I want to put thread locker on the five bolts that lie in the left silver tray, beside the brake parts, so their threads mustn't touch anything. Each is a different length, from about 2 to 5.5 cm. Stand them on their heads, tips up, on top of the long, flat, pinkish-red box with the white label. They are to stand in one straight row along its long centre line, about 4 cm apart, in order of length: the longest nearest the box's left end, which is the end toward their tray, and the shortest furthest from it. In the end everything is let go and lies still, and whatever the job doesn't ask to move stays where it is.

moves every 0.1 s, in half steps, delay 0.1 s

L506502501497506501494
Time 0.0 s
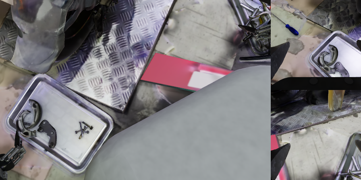C580 R580746349435559548562505578102e632667229 L409742263482558580597500522102e462659132

L511504501495512502494
L524514501487526505488
L533522500482538509488
L541530502479552512488
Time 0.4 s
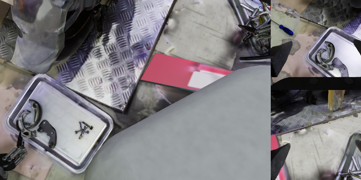C580 R580746349435559548562505578102e632667229 L413743264491562578600503508092e454657132

L549538504475562515488
L547540505476564517488
L547540505477564516488
L545538504479564516488
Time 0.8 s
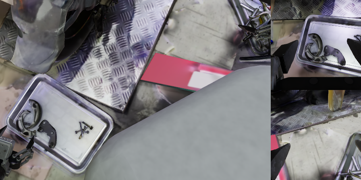C580 R580746349435559548562505578102e632667229 L423751264516575564592512463076e431652139

L541536507482564518488
L541536507486564520488
L539534507489562519488
L538532509489562519488
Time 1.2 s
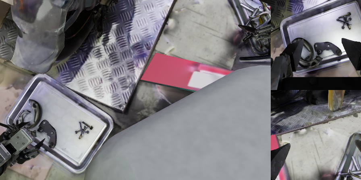C580 R580746349435559548562505578102e632667229 L432759265530585542563516424060e414652153

L535532510490562520488
L537530516495564520488
L538532514495564520488
L538532514496564522488
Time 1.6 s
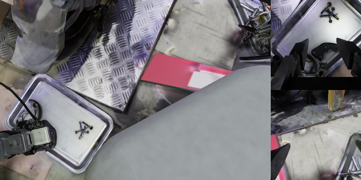C580 R580746349435559548562505578102e632667229 L439766265531593521518516403044e410661166

L538532514499564521488
L537530511501564521488
L533532509501564521488
L536532508503566521488
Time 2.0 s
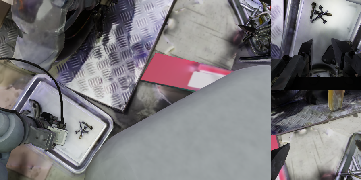C580 R580746349435559548562505578102e632667229 L445773267521597507468514406028e411671178

L533532509506566520488
L533532505507566519489
L531532506508564520493
L531532504509562518500
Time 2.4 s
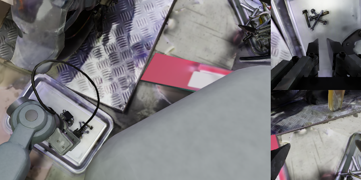C580 R580746349435559548562505578102e632667229 L451780269507600505426509433012e412676186

L530532503510562516500e488498530
L521528501508550511500e482490529
L514524498506538510500
L505520498505524507500
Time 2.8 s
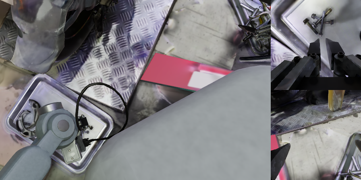C580 R580746349435559548562505578102e632667229 L455785270500599512405503468011e411677191

L509518495501514503500e486490520
L501510498499506502500e486490520
L496502500
hold
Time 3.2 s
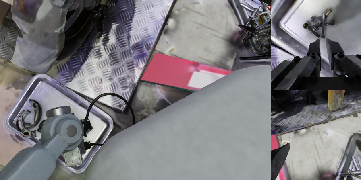C580 R580746349435559548562505578102e632667229 L457788270498599513403502477011e410676194

hold
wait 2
L499510502
L499520502
L499528502
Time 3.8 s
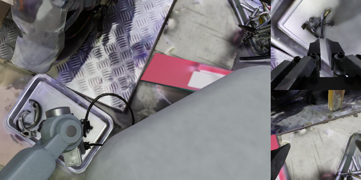C580 R580746349435559548562505578102e632667229 L456789270498599513403501477011e410676194

L500532500502500501500e498502519
L500530500e496500522
L498526499
L499518502
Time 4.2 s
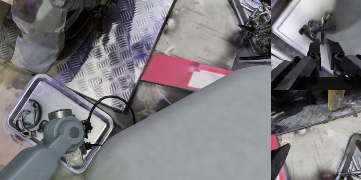C580 R580746349435559548562505578102e632667229 L456795270498599514403501477011e410676197

L499514502
L501508503
L502504501e495496515
L504502502500500500495e493494514
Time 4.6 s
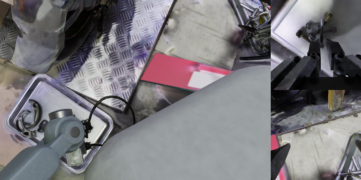C580 R580746349435559548562505578102e632667229 L456797270498599514403501477011e410677198

L499502502499502502495
L497502501500500500495
hold
hold
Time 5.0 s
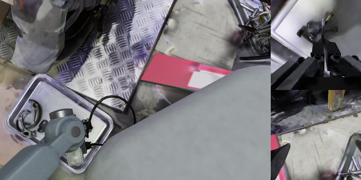C580 R580746349435559548562505578102e632667229 L456797271498599514403501477003e409676200

hold
L500500500500500500504
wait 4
L500492500
L500482500
L511466505500494496500
L522454510499486488500
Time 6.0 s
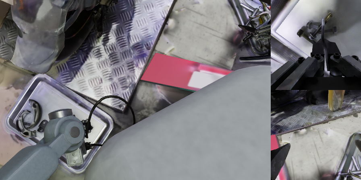C580 R580746349435559548562505578102e632667229 L456795270498599513403502476003e409676199

L538454523500474478500
L549458528501464470500e496494494
L561464536499454466500
L565468540497450465500
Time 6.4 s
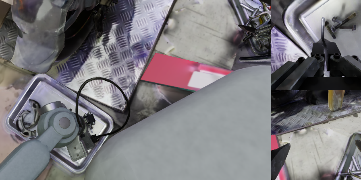C580 R580746349435559548562505578102e632667229 L465787273514598513413518454003e408675197

L570474549498450463500
L571480547496448462500
L571484550495448464500
L575484552493448463500
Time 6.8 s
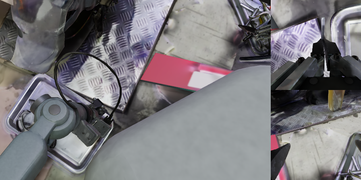C580 R580746349435559548562505578102e632667229 L480782283534592519444536425003e413679196

L573488555491450463500
L570490558490450462500e559546493
L565494558489452459500e565548494
L565496558488454456500
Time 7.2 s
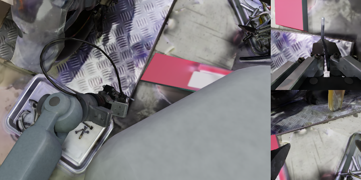C580 R580746349435559548562505578102e632667229 L496779294550582528486540409003e422687196

L555504557486456455500
L553506556487458454500
L546510553488460450500
L543512549488460446500
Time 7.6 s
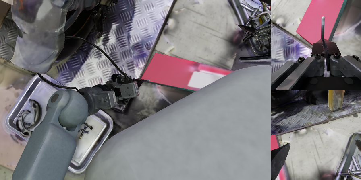C580 R580746349435559548562505578102e632667229 L509778307566564540528529408003e435695197

L533522547489462448500
L528528542491464449500
L518532531495472460500
L509538518496480471500
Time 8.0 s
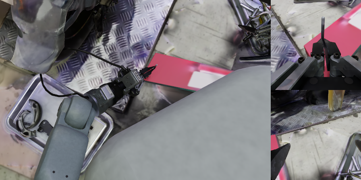C580 R580746349435559548562505578102e632667229 L517780317574539555557507418003e449701200

L502530510497490483500
L499524506497496492500
L497510507
Le491498505
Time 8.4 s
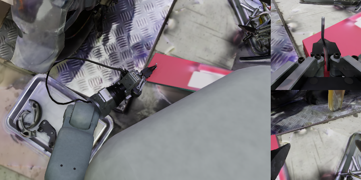C580 R580746349435559548562505578102e632667229 L518785318574532560563498423003e455703205

L501496503e490498502
hold
hold
hold
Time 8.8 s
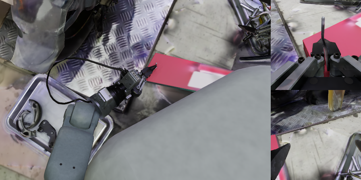C580 R580746349435559548562505578102e632667229 L518785319574532560563498423003e454703206

hold
L499502502
L496508503
L496510503
L499508502
L501506503
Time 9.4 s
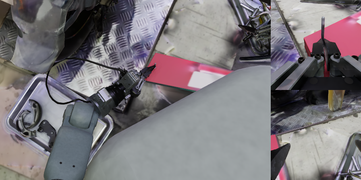C580 R580746349435559548562505578102e632667229 L517787319574532560563499423003e454703207

L501504503e486496511
Le482496509
L502504496
L501502498499500502514
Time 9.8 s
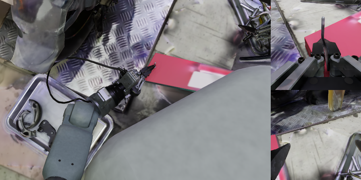C580 R580746349435559548562505578102e632667229 L517787319574532560563498423003e452702209

L500500500500500500512
L501500498500500500509
hold
hold
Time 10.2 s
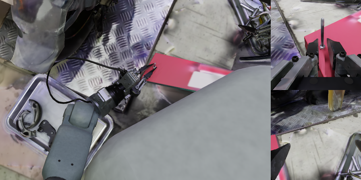C580 R580746349435559548562505578102e632667229 L517787319573532560564499423014e452702208

hold
hold
L494494495
L486486491
L477474482499504506500
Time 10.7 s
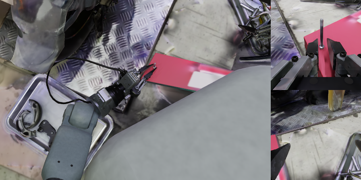C580 R580746349435559548562505578102e632667229 L516787318573532560564499423014e450702207

L472464475498508513500
L476470466496518531500
L486480460494528546500
L490474462496534549500
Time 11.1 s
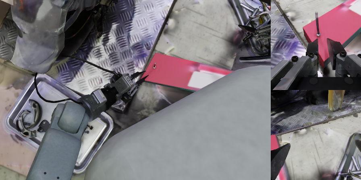C580 R580746349435559548562505578102e632667229 L510785311571549551556505417014e441698200

L485478462498538550500
L480484459500540551500
L478486458503540550500
L474488457506542547500
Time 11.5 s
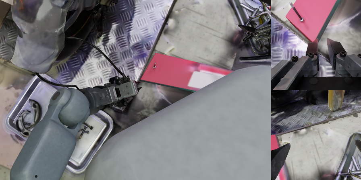C580 R580746349435559548562505578102e632667229 L504784301557576531527519405014e430693200

L472492456509546546500
L467494453510548545500
L467494453511548541500
L460498454515550538500
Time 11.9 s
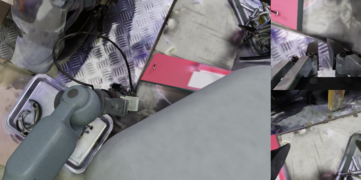C580 R580746349435559548562505578102e632667229 L496784292536591521486527405014e421687205

L461498452517554535500
L459500451516556532500
L458500453515556529500
L455500454515558525500
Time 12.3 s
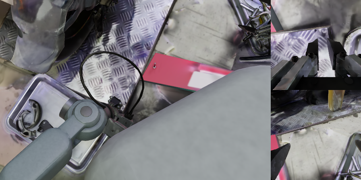C580 R580746349435559548562505578102e632667229 L487784283519596522444529423014e413680205

L455500456516560523500
L453502460515558520500
L456502459513560519500
L451502463514560518500
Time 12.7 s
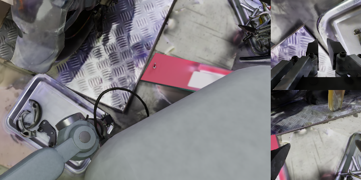C580 R580746349435559548562505578102e632667229 L477785274514595527412524458014e405672203

L455502465513558515500e470456475
L451504468512558517500e474458476
L456506468511558514500
L454506471509556513500
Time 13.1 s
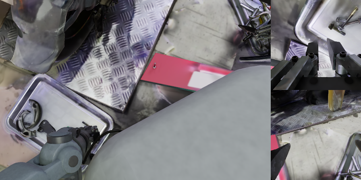C580 R580746349435559548562505578102e632667229 L467785268515594531401515503014e399662199

L450508474508554515500
L459510480507542512500
L466510484506534512500
L477510489503522508500
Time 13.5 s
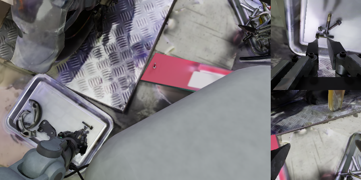C580 R580746349435559548562505578102e632667229 L460786263518593531408505539014e395655198

L483510494502512505500
L492508498501506503500
L496504500
hold
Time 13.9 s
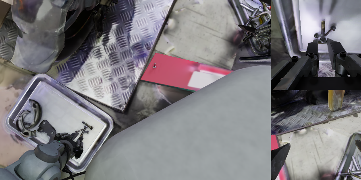C580 R580746349435559548562505578102e632667229 L457788262518593531412501547014e394654198

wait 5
L500510500501500498500
L498520499503500499500
L495530496503500499500
L496534494
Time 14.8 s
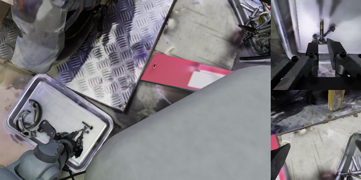C580 R580746349435559548562505578102e632667229 L457790263519593532412501547014e395655199

L495530496
L497526496502500501500
L501520498
L499516497
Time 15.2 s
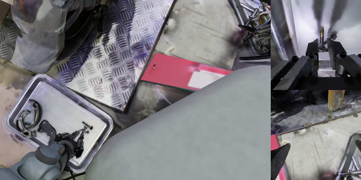C580 R580746349435559548562505578102e632667229 L457796263519592534412501547014e396658200

L499508502
L500504500
L501502498500500500495
L501502498500500500495
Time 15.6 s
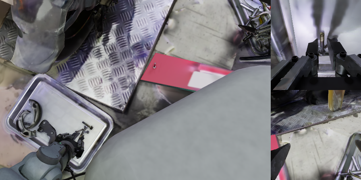C580 R580746349435559548562505578102e632667229 L457797263519592534412501547014e397659201

L500502500500500500493
L500500500500500500494
L500500500500500500495
hold
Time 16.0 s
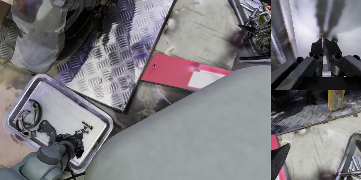C580 R580746349435559548562505578102e632667229 L457797263519592534412501547005e397659201

hold
L500492500
L500482500500500500504
L505470503495490497500
L510460507491482496500
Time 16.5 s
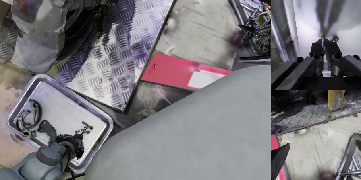C580 R580746349435559548562505578102e632667229 L457795262519593533411502546005e396658200

L524460514488470492500
L532466516483462490500
L544472519480458486500
L548474525481452484500
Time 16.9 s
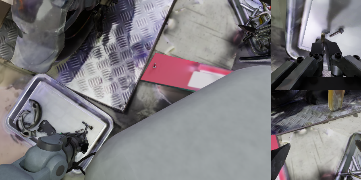C580 R580746349435559548562505578102e632667229 L462789263517595526403512522006e397659199

L547478527481450484500
L548480525480452482500
L550480531481450480500
L548482534481448480500
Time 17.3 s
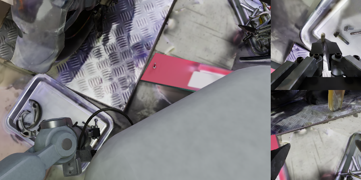C580 R580746349435559548562505578102e632667229 L472785268522596517405525482006e400665201

L551484538481446480500e530542501
L551486538482446478500e532544498
L556486540482446473500
L553488541482444473500
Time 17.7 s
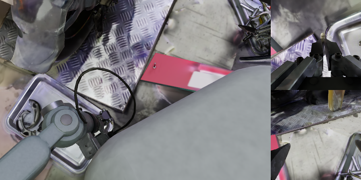C580 R580746349435559548562505578102e632667229 L483781274532594514425534443006e406673202

L554490546483444472500
L556490545482446469500
L555492551482446467500
L558492555485448466500
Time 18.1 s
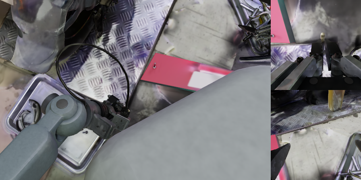C580 R580746349435559548562505578102e632667229 L496778284547587517464537414006e413680202

L556496554487448463500
L556496554486448460500e559544475
L552500554487450458500e564544473
L553500556490450455500
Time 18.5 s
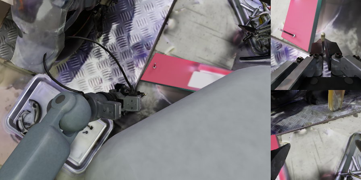C580 R580746349435559548562505578102e632667229 L509776296561573530508531405006e423688199

L549504555491452454500
L550508553492454452500
L543514554496456454500
L539518552498458453500
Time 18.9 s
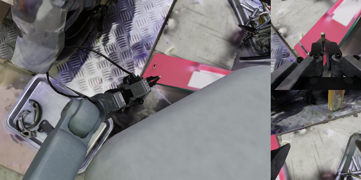C580 R580746349435559548562505578102e632667229 L520775308570551550549517414006e437696196

L530526539497468461500
L520532527496476471500
L505528518499484484500
L502526505499492493500
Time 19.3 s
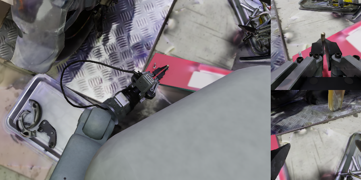C580 R580746349435559548562505578102e632667229 L527778316569533564568501427006e451701197

L497516501
L499504502
L498498504
L500496504
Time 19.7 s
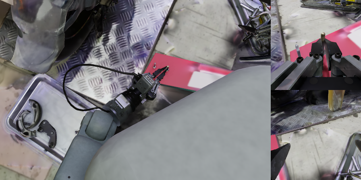C580 R580746349435559548562505578102e632667229 L526781317568532566570499428006e453702198

L498498504
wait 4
L502504501
L502510501
L502512501
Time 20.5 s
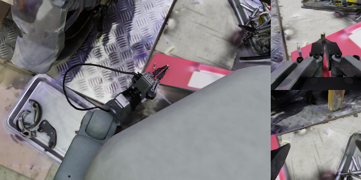C580 R580746349435559548562505578102e632667229 L526781317568532566570499429006e453702199

L501514498
L501510498
L501506498e488498512
Le483498512
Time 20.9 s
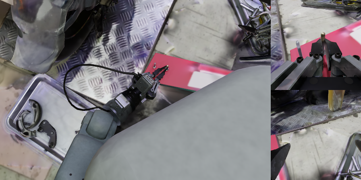C580 R580746349435559548562505578102e632667229 L527783318568532566570499429006e454702200

L502504496
L500504496500502500514
L499504497500502500512
L500502500500500500509
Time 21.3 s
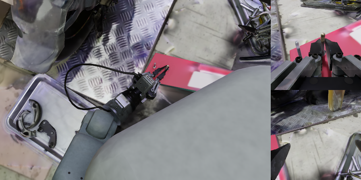C580 R580746349435559548562505578102e632667229 L527783317568532566570499428011e452702202

hold
hold
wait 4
L492492494
L486484489
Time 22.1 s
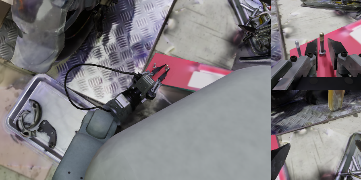C580 R580746349435559548562505578102e632667229 L527783317568531566570499428017e451702201

L471476477492496503500
L461468470487492505500
L453470469475480506500
L448482466465470508500
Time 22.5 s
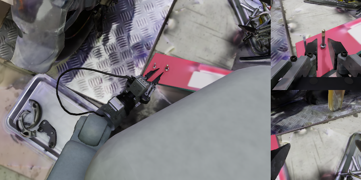C580 R580746349435559548562505578102e632667229 L519780313563540566574495433017e447699192

L448484461462466506500
L443486462460462505500
L439490460458460504500
L438492457459458502500
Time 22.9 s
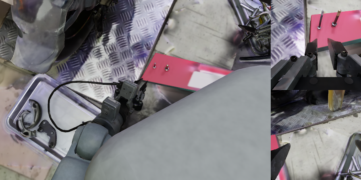C580 R580746349435559548562505578102e632667229 L507780304543563565589482459017e447695178

L434494457460456501500
L437496456460454496500
L443496462467458495500
L451498468475464497500
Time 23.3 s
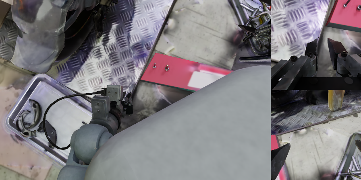C580 R580746349435559548562505578102e632667229 L493780295524582553597474496017e455694170

L454502467475464497500
L450504465474466499500e446494516
L450502465473460496500e480498510
L443504462471454495500
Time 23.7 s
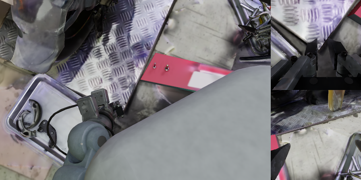C580 R580746349435559548562505578102e632667229 L484782286514591540592473529017e452694171

L441504461470448492500
L442506454469444490500e542510500
L440508454471442491500e529508505
L440508458473440491500
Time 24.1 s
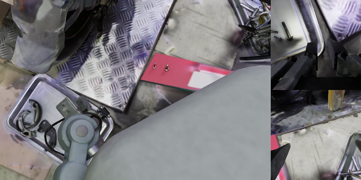C580 R580746349435559548562505578102e632667229 L473783277508597522571479567017e459696171

L449510458473438491500
L450512456473438491500e514510518
L462514464477450493500e483506516
L460514472481462498500
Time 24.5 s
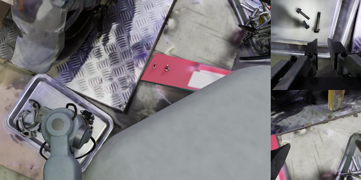C580 R580746349435559548562505578102e632667229 L464785268509599506534491594017e466698174

L479514483488474497500
L487514489492484498500e470498508
L494508495496492500500e463496502
L492502498
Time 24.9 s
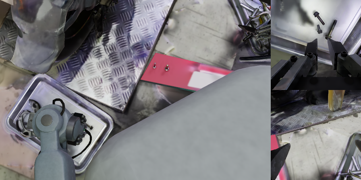C580 R580746349435559548562505578102e632667229 L460787265510600499517499599017e463698177

hold
hold
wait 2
L500512509502522487500
L504522520503542475500
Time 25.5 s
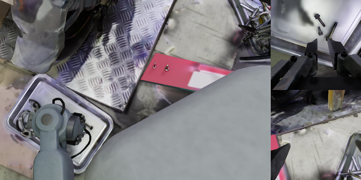C580 R580746349435559548562505578102e632667229 L461788266512599499520498598017e459698178

L491530522503544475500e401490550
L495534524501544474500e395486561
L488534512501532485500
L492528507499516493500
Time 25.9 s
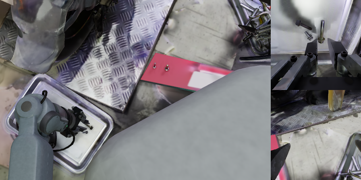C580 R580746349435559548562505578102e632667229 L461793270530595495548489587017e444697186

L501520498499508497500e461488517
L504514502e455482511
L498510495
L502504496
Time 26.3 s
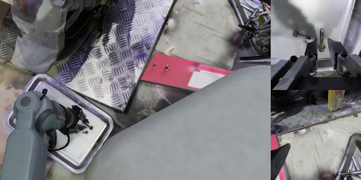C580 R580746349435559548562505578102e632667229 L461797271532595494552488585017e437695190

L500502500500500500494e477490507
L499502502500500500494e477490507
L496500498500500500492
L503500499500500500493
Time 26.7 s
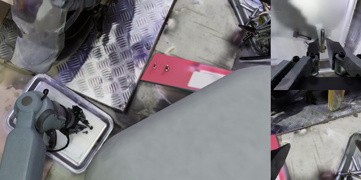C580 R580746349435559548562505578102e632667229 L461797271532595493552488585011e434694191

L503500499500500500495
L502500501500500500495
L501500503500500500495
hold
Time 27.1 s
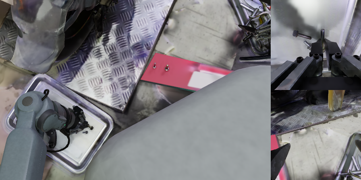C580 R580746349435559548562505578102e632667229 L462797270532595493552488584006e434694191

L498500499500498500504
hold
hold
hold
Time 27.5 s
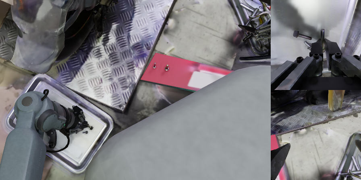C580 R580746349435559548562505578102e632667229 L461797270532595493552489585006e433693191

hold
L502490501
L502482501
L507466508507506503500e462476495
L515456514514512507500e451468492
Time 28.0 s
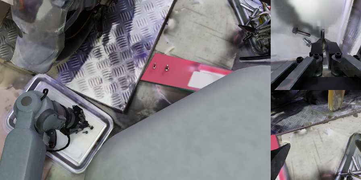C580 R580746349435559548562505578102e632667229 L462794271531595495552488585006e432692190

L538454527526526510500
L557458538536534513500
L574462540540536513500
L580466541543538512500e483484490
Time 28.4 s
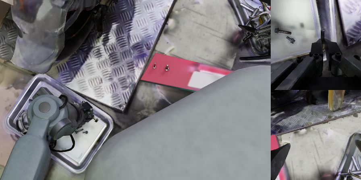C580 R580746349435559548562505578102e632667229 L468787278522597510568477570006e427688187

L587470542544538510500e479486499
L582474542543538512500
L587478542544538510500
L591482541543540507500
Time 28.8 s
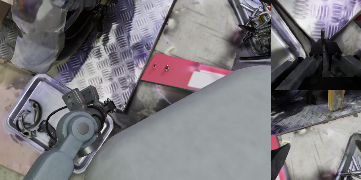C580 R580746349435559548562505578102e632667229 L483781289519591537586466539006e425687186

L594488541544540506500
L590490543544538506500
L588498538543540507500
L589498541546540506500
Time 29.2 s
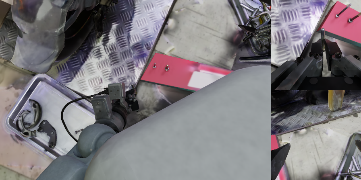C580 R580746349435559548562505578102e632667229 L502777299529575559593464500006e426688189

L584506538547540505500
L582510537548542505500e528524538
L572518535548540505500e536528541
L569522533547538503500
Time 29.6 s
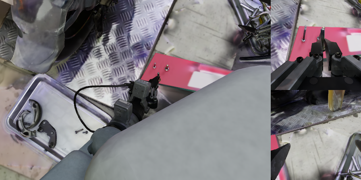C580 R580746349435559548562505578102e632667229 L521774308547551572588475460006e430692198

L558532528546536502500
L550538524543532503500
L531548515531524504500
L517548510521516503500
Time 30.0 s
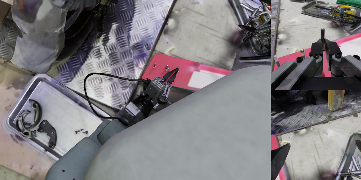C580 R580746349435559548562505578102e632667229 L535777314566525571574493434006e439698210

L502540505510508503500
L499532502
L498518499e517506497
L500506500e510504494
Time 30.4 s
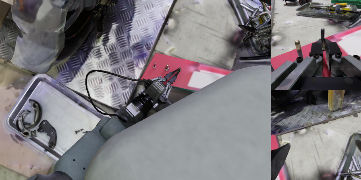C580 R580746349435559548562505578102e632667229 L536783315570521569571498429006e446700216

hold
hold
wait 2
L502506501
L502512501
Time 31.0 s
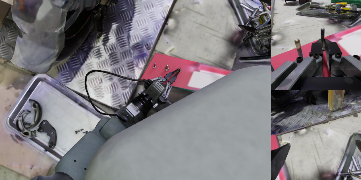C580 R580746349435559548562505578102e632667229 L536784315569521569571498429006e448701215

L500512500
L498510499
L498506499
L500504500
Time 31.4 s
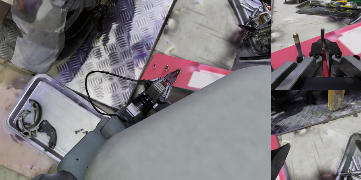C580 R580746349435559548562505578102e632667229 L536786315569521569571498429006e449701216

hold
hold
L500500500502500501514
L500500500502500501511e509504491
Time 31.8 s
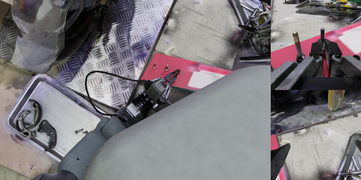C580 R580746349435559548562505578102e632667229 L536786315569521569571498429007e450701216

L500500500500500500508e507504490
hold
hold
hold
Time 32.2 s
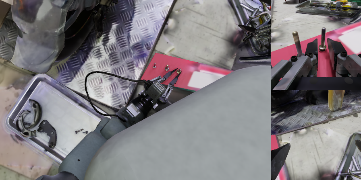C580 R580746349435559548562505578102e632667229 L536786315569521569571498429016e450701215

L495492496
L489486490
L471474477501502503500
L460464468499502506500
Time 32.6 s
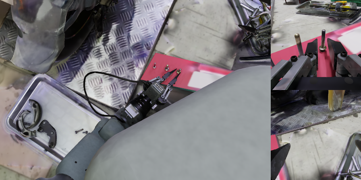C580 R580746349435559548562505578102e632667229 L534784314569522569570499429016e446700213

L433470455496506518500
L420476444494510526500
L407482444491510529506e412446433
L409484445488512530506e423444439
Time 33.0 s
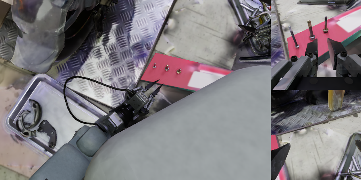C580 R580746349435559548562505578102e632667229 L516782301567539563566507425018e427691201

L406486446485510531495
L403492447484508534492
L407492449482508533494
L411492446478508532500
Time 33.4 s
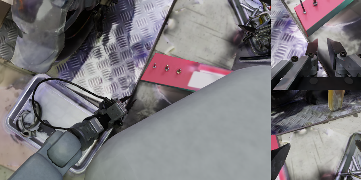C580 R580746349435559548562505578102e632667229 L497783291559560553559512420014e414680193

L407496449477508533500
L409498450476508535500e470456479
L409500450474506536500e477466487
L409500454472506535500
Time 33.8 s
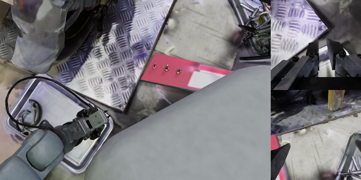C580 R580746349435559548562505578102e632667229 L477784278543583536552510415014e406669189

L412502458472508535500
L413504460472508535500
L431508464475506530500
L443510475479504525500
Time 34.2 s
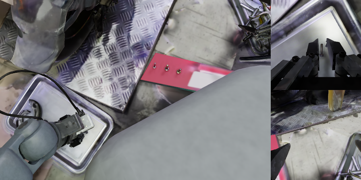C580 R580746349435559548562505578102e632667229 L459786268520597515546504411014e402665192

L469512485486504515500
L481512493492502507500
L488508497e507510499
L494504499e507508495
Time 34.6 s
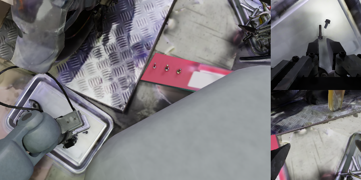C580 R580746349435559548562505578102e632667229 L453788265511599506544500410014e401666197

hold
hold
hold
hold
L503510504
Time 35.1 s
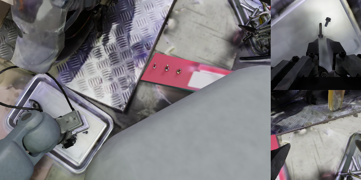C580 R580746349435559548562505578102e632667229 L452788265511599506544500410014e402667196

L508520506499500502500
L510528507
L512532503
L504530500
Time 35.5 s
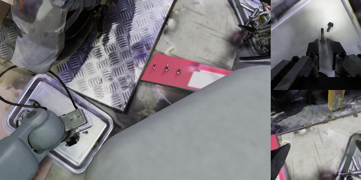C580 R580746349435559548562505578102e632667229 L454792266510599505544500410014e404670198

L503526499499502502500
L498520499
L503514499e512514494
L500508500e511512492
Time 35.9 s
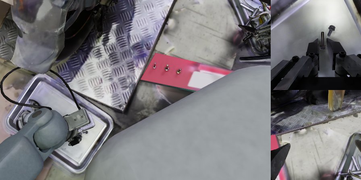C580 R580746349435559548562505578102e632667229 L455797267509599505543501410014e406672200

L503504499
L500502500500500500495
L500502500500500500495
L500502500500500500494
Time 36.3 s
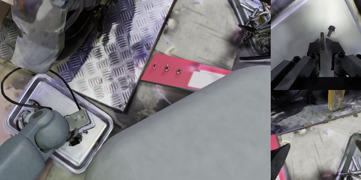C580 R580746349435559548562505578102e632667229 L455798266509599505543500410010e407674199

L497500501500500500495
hold
hold
L500496500
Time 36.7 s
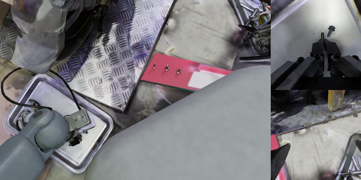C580 R580746349435559548562505578102e632667229 L455798266509599505543500410004e407673199

L500490500e503502488
L497480501500506500504e498496490
L495474502500512500500
L485472508500536500500
L479474512500556500500
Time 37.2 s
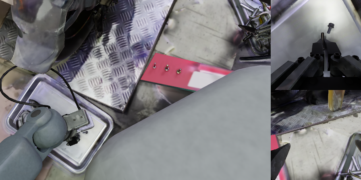C580 R580746349435559548562505578102e632667229 L454794267510599504535500406004e406672199

L471484515500560500500
L472494513499558502500e486484529
L469502509501558503500e494492526
L477506511500558500500
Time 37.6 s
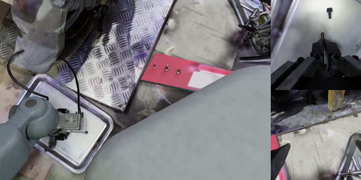C580 R580746349435559548562505578102e632667229 L449791269510599500491501400004e402667205

L476516508499550502500
L477522511499544502500
L485524504497528501500
L489524504499514502500
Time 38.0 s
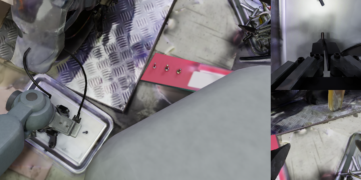C580 R580746349435559548562505578102e632667229 L445795271510599496457500410004e401667211

L496518500500506500500
L499510497
L501504498500500500514
L504502497500500500511
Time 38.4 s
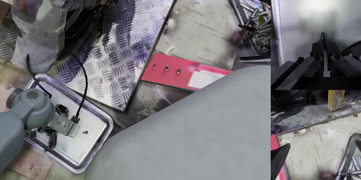C580 R580746349435559548562505578102e632667229 L444797272509600496454500411005e402667213

L504502497500500500507
hold
L501500498505500509500
L501498498508500515500
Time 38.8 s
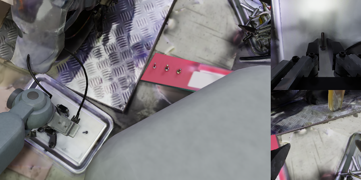C580 R580746349435559548562505578102e632667229 L444797272507600497454500411014e402668213

L504494495522500537500
L502488496533500560500
L532490484526504548500
L531494486519504534500e545552490
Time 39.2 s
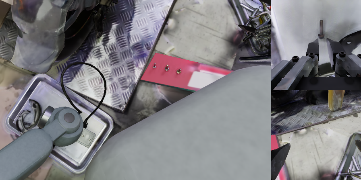C580 R580746349435559548562505578102e632667229 L441796273474596515454501411014e405672212

L507498490511500519500e529534481
L511504486
hold
L496498503
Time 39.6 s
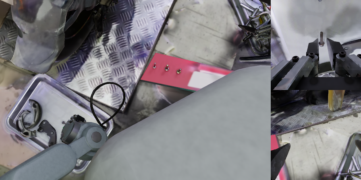C580 R580746349435559548562505578102e632667229 L444796271464591521453502412014e410678211

L496498503
L496498503
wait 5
L500504500501500503500
L502510501503498504500
L504514497e521522479
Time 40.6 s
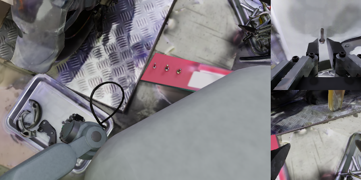C580 R580746349435559548562505578102e632667229 L443795272463590522454502411014e411678211

L502514496501500503500e522522468
L501510494
L504506495
L503504499498500499495
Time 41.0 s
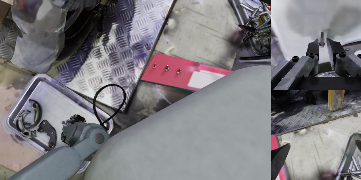C580 R580746349435559548562505578102e632667229 L443797272461589523454503411014e414681207

L503502499498500499495e515512474
L503502499500500500493e515512474
L504504495501498498495
hold
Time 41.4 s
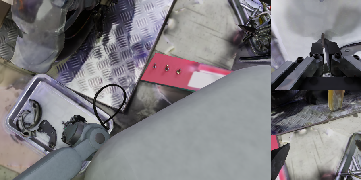C580 R580746349435559548562505578102e632667229 L443798272461589522454502411005e415682205

hold
hold
hold
L498500499500500500504
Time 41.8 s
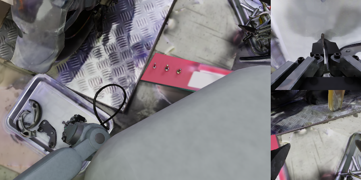C580 R580746349435559548562505578102e632667229 L444798272461589523454503411004e415683205

hold
hold
hold
L498490499
L498482499
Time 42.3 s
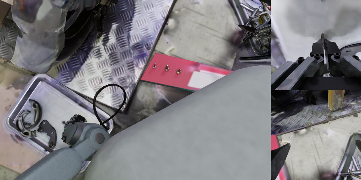C580 R580746349435559548562505578102e632667229 L444797272461589523454503411004e415682204

L506470501501500489500
L513460500504498478500e479474448
L520458501508498464500e471458426
L533464496509498453500
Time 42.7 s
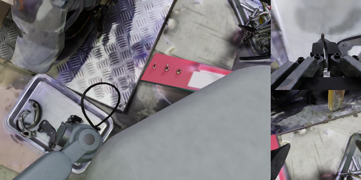C580 R580746349435559548562505578102e632667229 L445792271472593523455509411004e411677198

L532464498512498448500
L538466498512500443500
L541470498512504443500
L546472502512504443500
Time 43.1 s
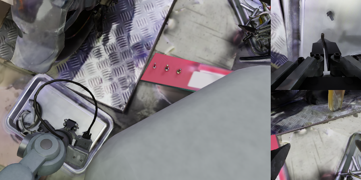C580 R580746349435559548562505578102e632667229 L455785270512595530463533413004e404665185

L547478503509506444500
L551482505511508445500
L561486512510508447500
L568490515507508448500
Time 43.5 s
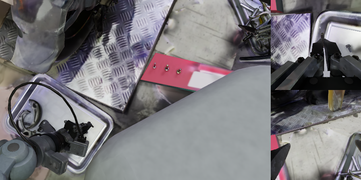C580 R580746349435559548562505578102e632667229 L470779270556575535479554419004e403663183

L588490529506506450500e535564533
L596494535503504453500e544574543
L609494546499498455500
L608500552494494462500
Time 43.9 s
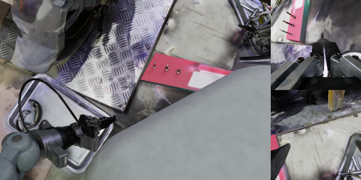C580 R580746349435559548562505578102e632667229 L489776276579551535496561421004e409673189

L611504555487488467500
L611506560483482472500
L608508561476478475500
L607510558471474477500e563548535
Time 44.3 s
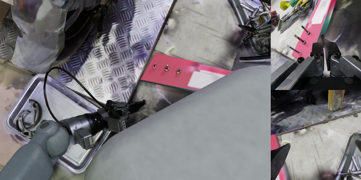C580 R580746349435559548562505578102e632667229 L511775289585534540519551416004e421687198

L604512561468470478500
L603516558467470477500
L596520559467468477500
L588524562464466478500
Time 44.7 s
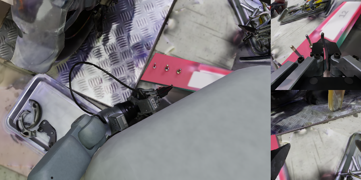C580 R580746349435559548562505578102e632667229 L534778304579531553548522415004e438697205

L570526549467472482500
L555526538473478487500
L526528524483488494500
L514522511491494496500
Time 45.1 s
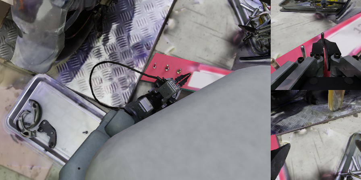C580 R580746349435559548562505578102e632667229 L545783312573534559562502422004e450702207

L501514507
L501504503
hold
L504498502
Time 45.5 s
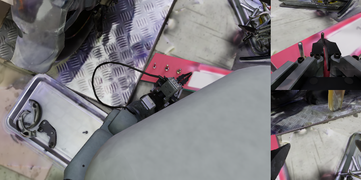C580 R580746349435559548562505578102e632667229 L546785312572535560564499423004e453702209

L504496502
L504496502
L504498502
hold
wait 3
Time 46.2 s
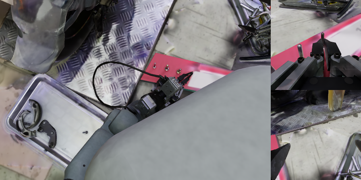C580 R580746349435559548562505578102e632667229 L546785313573535560564499423004e453702209

L498506499
L497512501
L499512502
L499510502
L499506502
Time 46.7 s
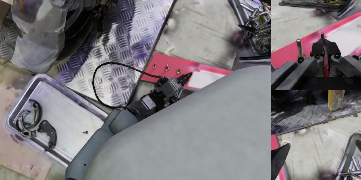C580 R580746349435559548562505578102e632667229 L546787312572535559564498423004e454703210

L499504502
hold
Le490498511
L502500501502500501514e489496513
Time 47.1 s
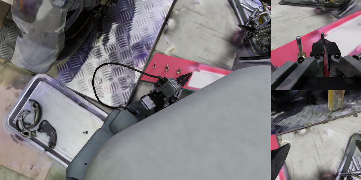C580 R580746349435559548562505578102e632667229 L546788313572535560564498423004e454703210

L501500498502502501512
L499502497500500500508
hold
hold
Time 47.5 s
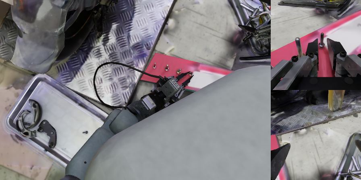C580 R580746349435559548562505578102e632667229 L546788313573535560564499423015e453702211

hold
hold
hold
hold
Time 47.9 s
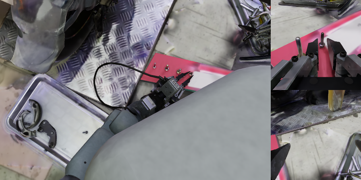C580 R580746349435559548562505578102e632667229 L546788313572535560564499423015e453702211

hold
L493492497
L486486491
L476472482495498502500
L468458474488494501500
L461458470477482502500
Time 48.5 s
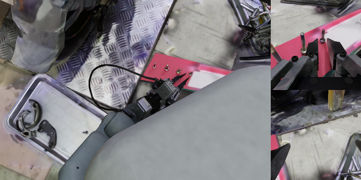C580 R580746349435559548562505578102e632667229 L541785310571538559565497424015e448701206

L460466468464474505500
L461468461460470505500
L455468465460468505500
L448474461457464506500
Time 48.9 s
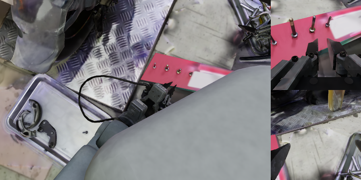C580 R580746349435559548562505578102e632667229 L530782302556558559579482442015e441697193

L440478462457462506500
L439482462459460502500
L431488463457458502500
L440490467462462502500
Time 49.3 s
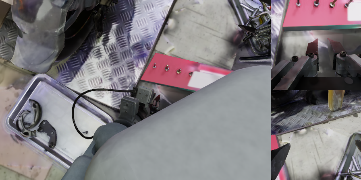C580 R580746349435559548562505578102e632667229 L516781292537579549593472475015e443695182

L449488478471466500500
L450494476471468500500
L443498475471468501500e459492525
L442496477470466499500
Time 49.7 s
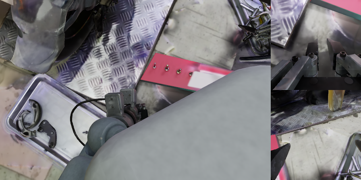C580 R580746349435559548562505578102e632667229 L504781285526590535595470508015e444695180

L440500473469462496500
L433500474467456495500
L434502471466452492500e505504503
L433504474468450489500e490498506
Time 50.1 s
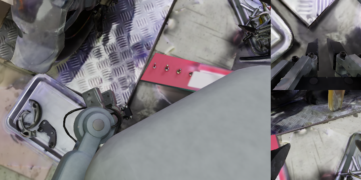C580 R580746349435559548562505578102e632667229 L492781278521596518586473543015e444695181

L424508474468450489500
L425508475467446486500
L430510475468444484500e470490508
L433512474471442482500e454482504
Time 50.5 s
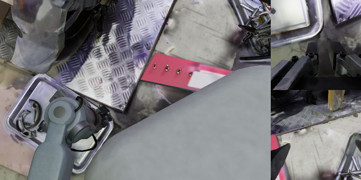C580 R580746349435559548562505578102e632667229 L479782272529596503559480578015e443695181

L424514474471444482500
L432514476475444479500
L434516480477442478500e471480486
L445518476480450482500e467478486
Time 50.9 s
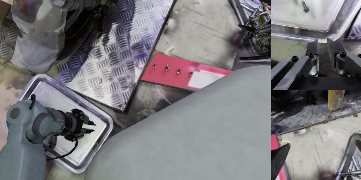C580 R580746349435559548562505578102e632667229 L468784267544590499520491598015e437692181

L451520481485462486500
L475514492492474489500
L484514492495484496500
L495508497499492497500
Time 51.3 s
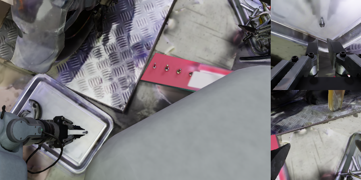C580 R580746349435559548562505578102e632667229 L460787264553585503494500600015e433690179

Le491496500
Le491496500
hold
hold
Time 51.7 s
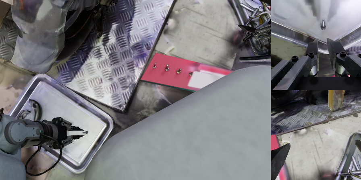C580 R580746349435559548562505578102e632667229 L459788264553585504492500600015e433689178

hold
L499510502499500502500
L498520504
L500528504499498502500
L498532504500498504500
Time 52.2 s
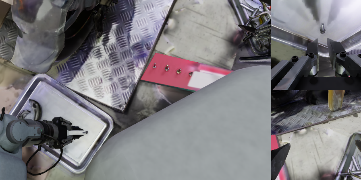C580 R580746349435559548562505578102e632667229 L459791264552585504492500600015e433690179

L500530500
L503524499
L504518500
L506512501
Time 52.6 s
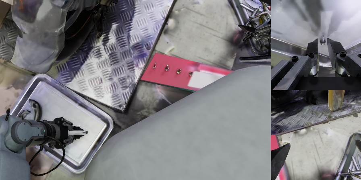C580 R580746349435559548562505578102e632667229 L458796264550586504491500600015e435691181

L506508501
L504504502
L504502502500500500495
L504502502500500500495
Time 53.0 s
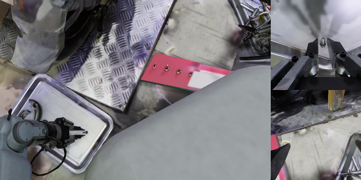C580 R580746349435559548562505578102e632667229 L459797264551586504491500600014e435692181

L504500500500500500493
L503500499500500500494e491496500
L503500499500500500495e491496500
hold
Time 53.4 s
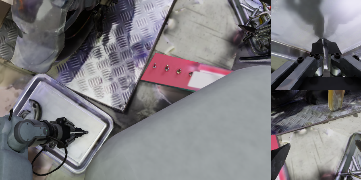C580 R580746349435559548562505578102e632667229 L460798264551586504491500600004e435691181

hold
hold
L500490500500500500504
L500482500
L508470506505510504500
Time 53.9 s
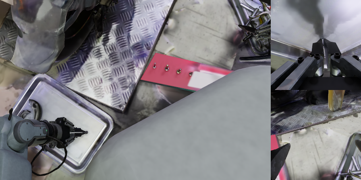C580 R580746349435559548562505578102e632667229 L459796265550586504491500600004e434691181

L515462510509520509500
L535462519515536514500
L544468523522548519500
L561468534528556520500
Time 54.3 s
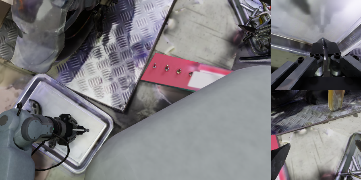C580 R580746349435559548562505578102e632667229 L462791267542591502510493599004e432690180

L567472537530558521500
L576474536533558520500
L581476539534558516500e490500517
L586478537535556515500e486498520
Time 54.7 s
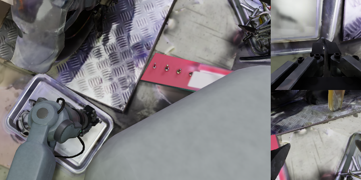C580 R580746349435559548562505578102e632667229 L474786275528596509551477583004e432690183

L583482535535556515500
L589486532535554510500
L592486535536552508500
L593488533537550507500e484498534
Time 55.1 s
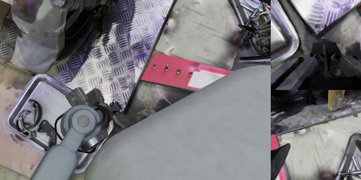C580 R580746349435559548562505578102e632667229 L489783284524594525581467549004e430690187

L594490534538548505500e480498541
L591496533539546507500
L594498532539546506500
L602498531541546502500
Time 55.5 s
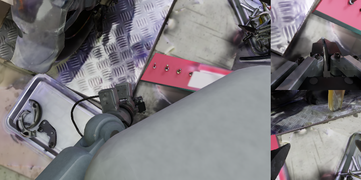C580 R580746349435559548562505578102e632667229 L508780293530585543593463507004e428691194

L595504532541542502500
L596508531541540502500
L596510531544540501500
L594514530547540500500
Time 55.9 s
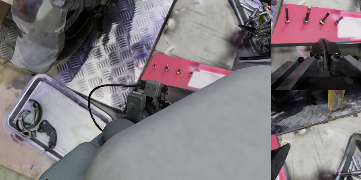C580 R580746349435559548562505578102e632667229 L529778301545568558589469467004e431693204

L589522527547538500500
L582530524546534502500e557526543
L576534521544532501500e569526542
L556540513533524500500
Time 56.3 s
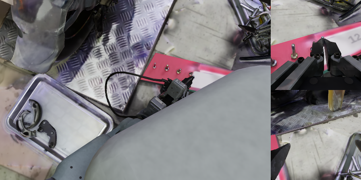C580 R580746349435559548562505578102e632667229 L549779309563544564575487435004e439697214

L533546509525516503500
L513540504514508502500
L503534499504504502500
L499520497
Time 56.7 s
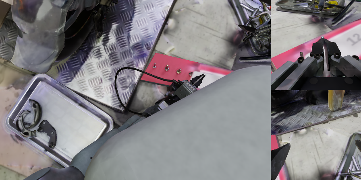C580 R580746349435559548562505578102e632667229 L556785311569533564568498427004e449700220

L502508496
L504502497
L502502496
L502500496
hold
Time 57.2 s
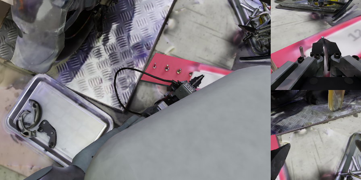C580 R580746349435559548562505578102e632667229 L556786311569534564568499426004e450701221

hold
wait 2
L498506499
L498510499
L497512501
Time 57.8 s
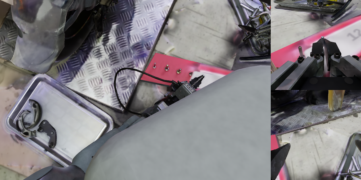C580 R580746349435559548562505578102e632667229 L556787310570534563568499426004e451701221

L500510500
L500508500
L500504500
hold
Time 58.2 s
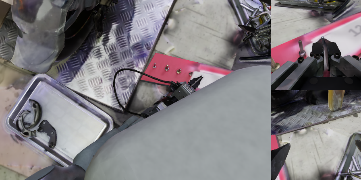C580 R580746349435559548562505578102e632667229 L555789310570534563568499426004e452701221

hold
L502500501500500500514
L502500501500500500512
L502500501500500500508
hold
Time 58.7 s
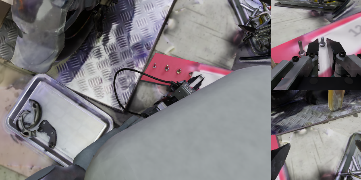C580 R580746349435559548562505578102e632667229 L555789310570534563568499426014e452701221

hold
hold
L494494495
L489486490
L471466486
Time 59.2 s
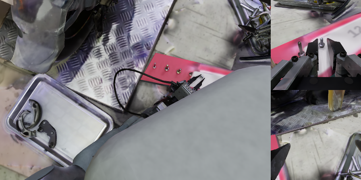C580 R580746349435559548562505578102e632667229 L555788310570534563568499426015e450700220

L459448485500502500500
L429432508503508499540
L408424529503512499540
L387432546504512502534
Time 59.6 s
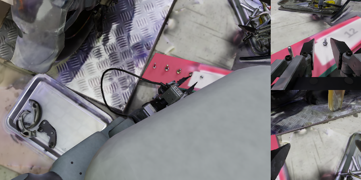C580 R580746349435559548562505578102e632667229 L544779308572534560564498423035e437696217

L388440544502512501516e426456498
L403458531502508501506e447466490
L416470522503504499500
L447482504
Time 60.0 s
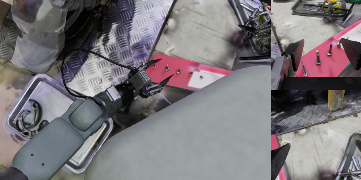C580 R580746349435559548562505578102e632667229 L524769314577534554558498419060e422688217

L462492502
L483496498
L495496502
L498496504
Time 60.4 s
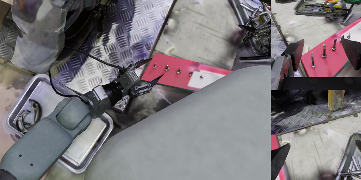C580 R580746349435559548562505578102e632667229 L518768314577534554558498418060e419685215

L498496504
L498496504
L498498504
hold
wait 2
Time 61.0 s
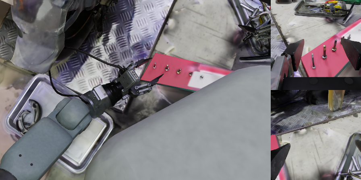C580 R580746349435559548562505578102e632667229 L518767314577533554558498418060e419685216

hold
hold
hold
hold
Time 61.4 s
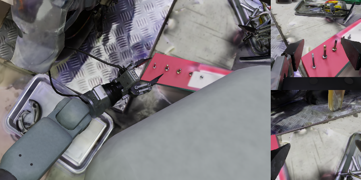C580 R580746349435559548562505578102e632667229 L517767314577533554558499418060e419685216

hold
hold
hold
hold
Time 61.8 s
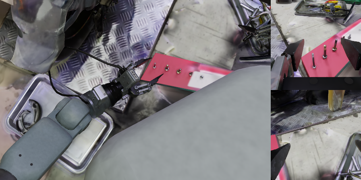C580 R580746349435559548562505578102e632667229 L517767314577533554558499418060e419685216

hold
hold
hold
hold
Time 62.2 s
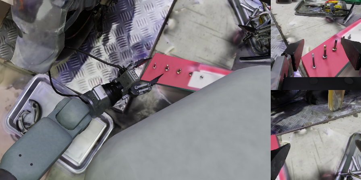C580 R580746349435559548562505578102e632667229 L517767314577533554558499418060e419685216

done
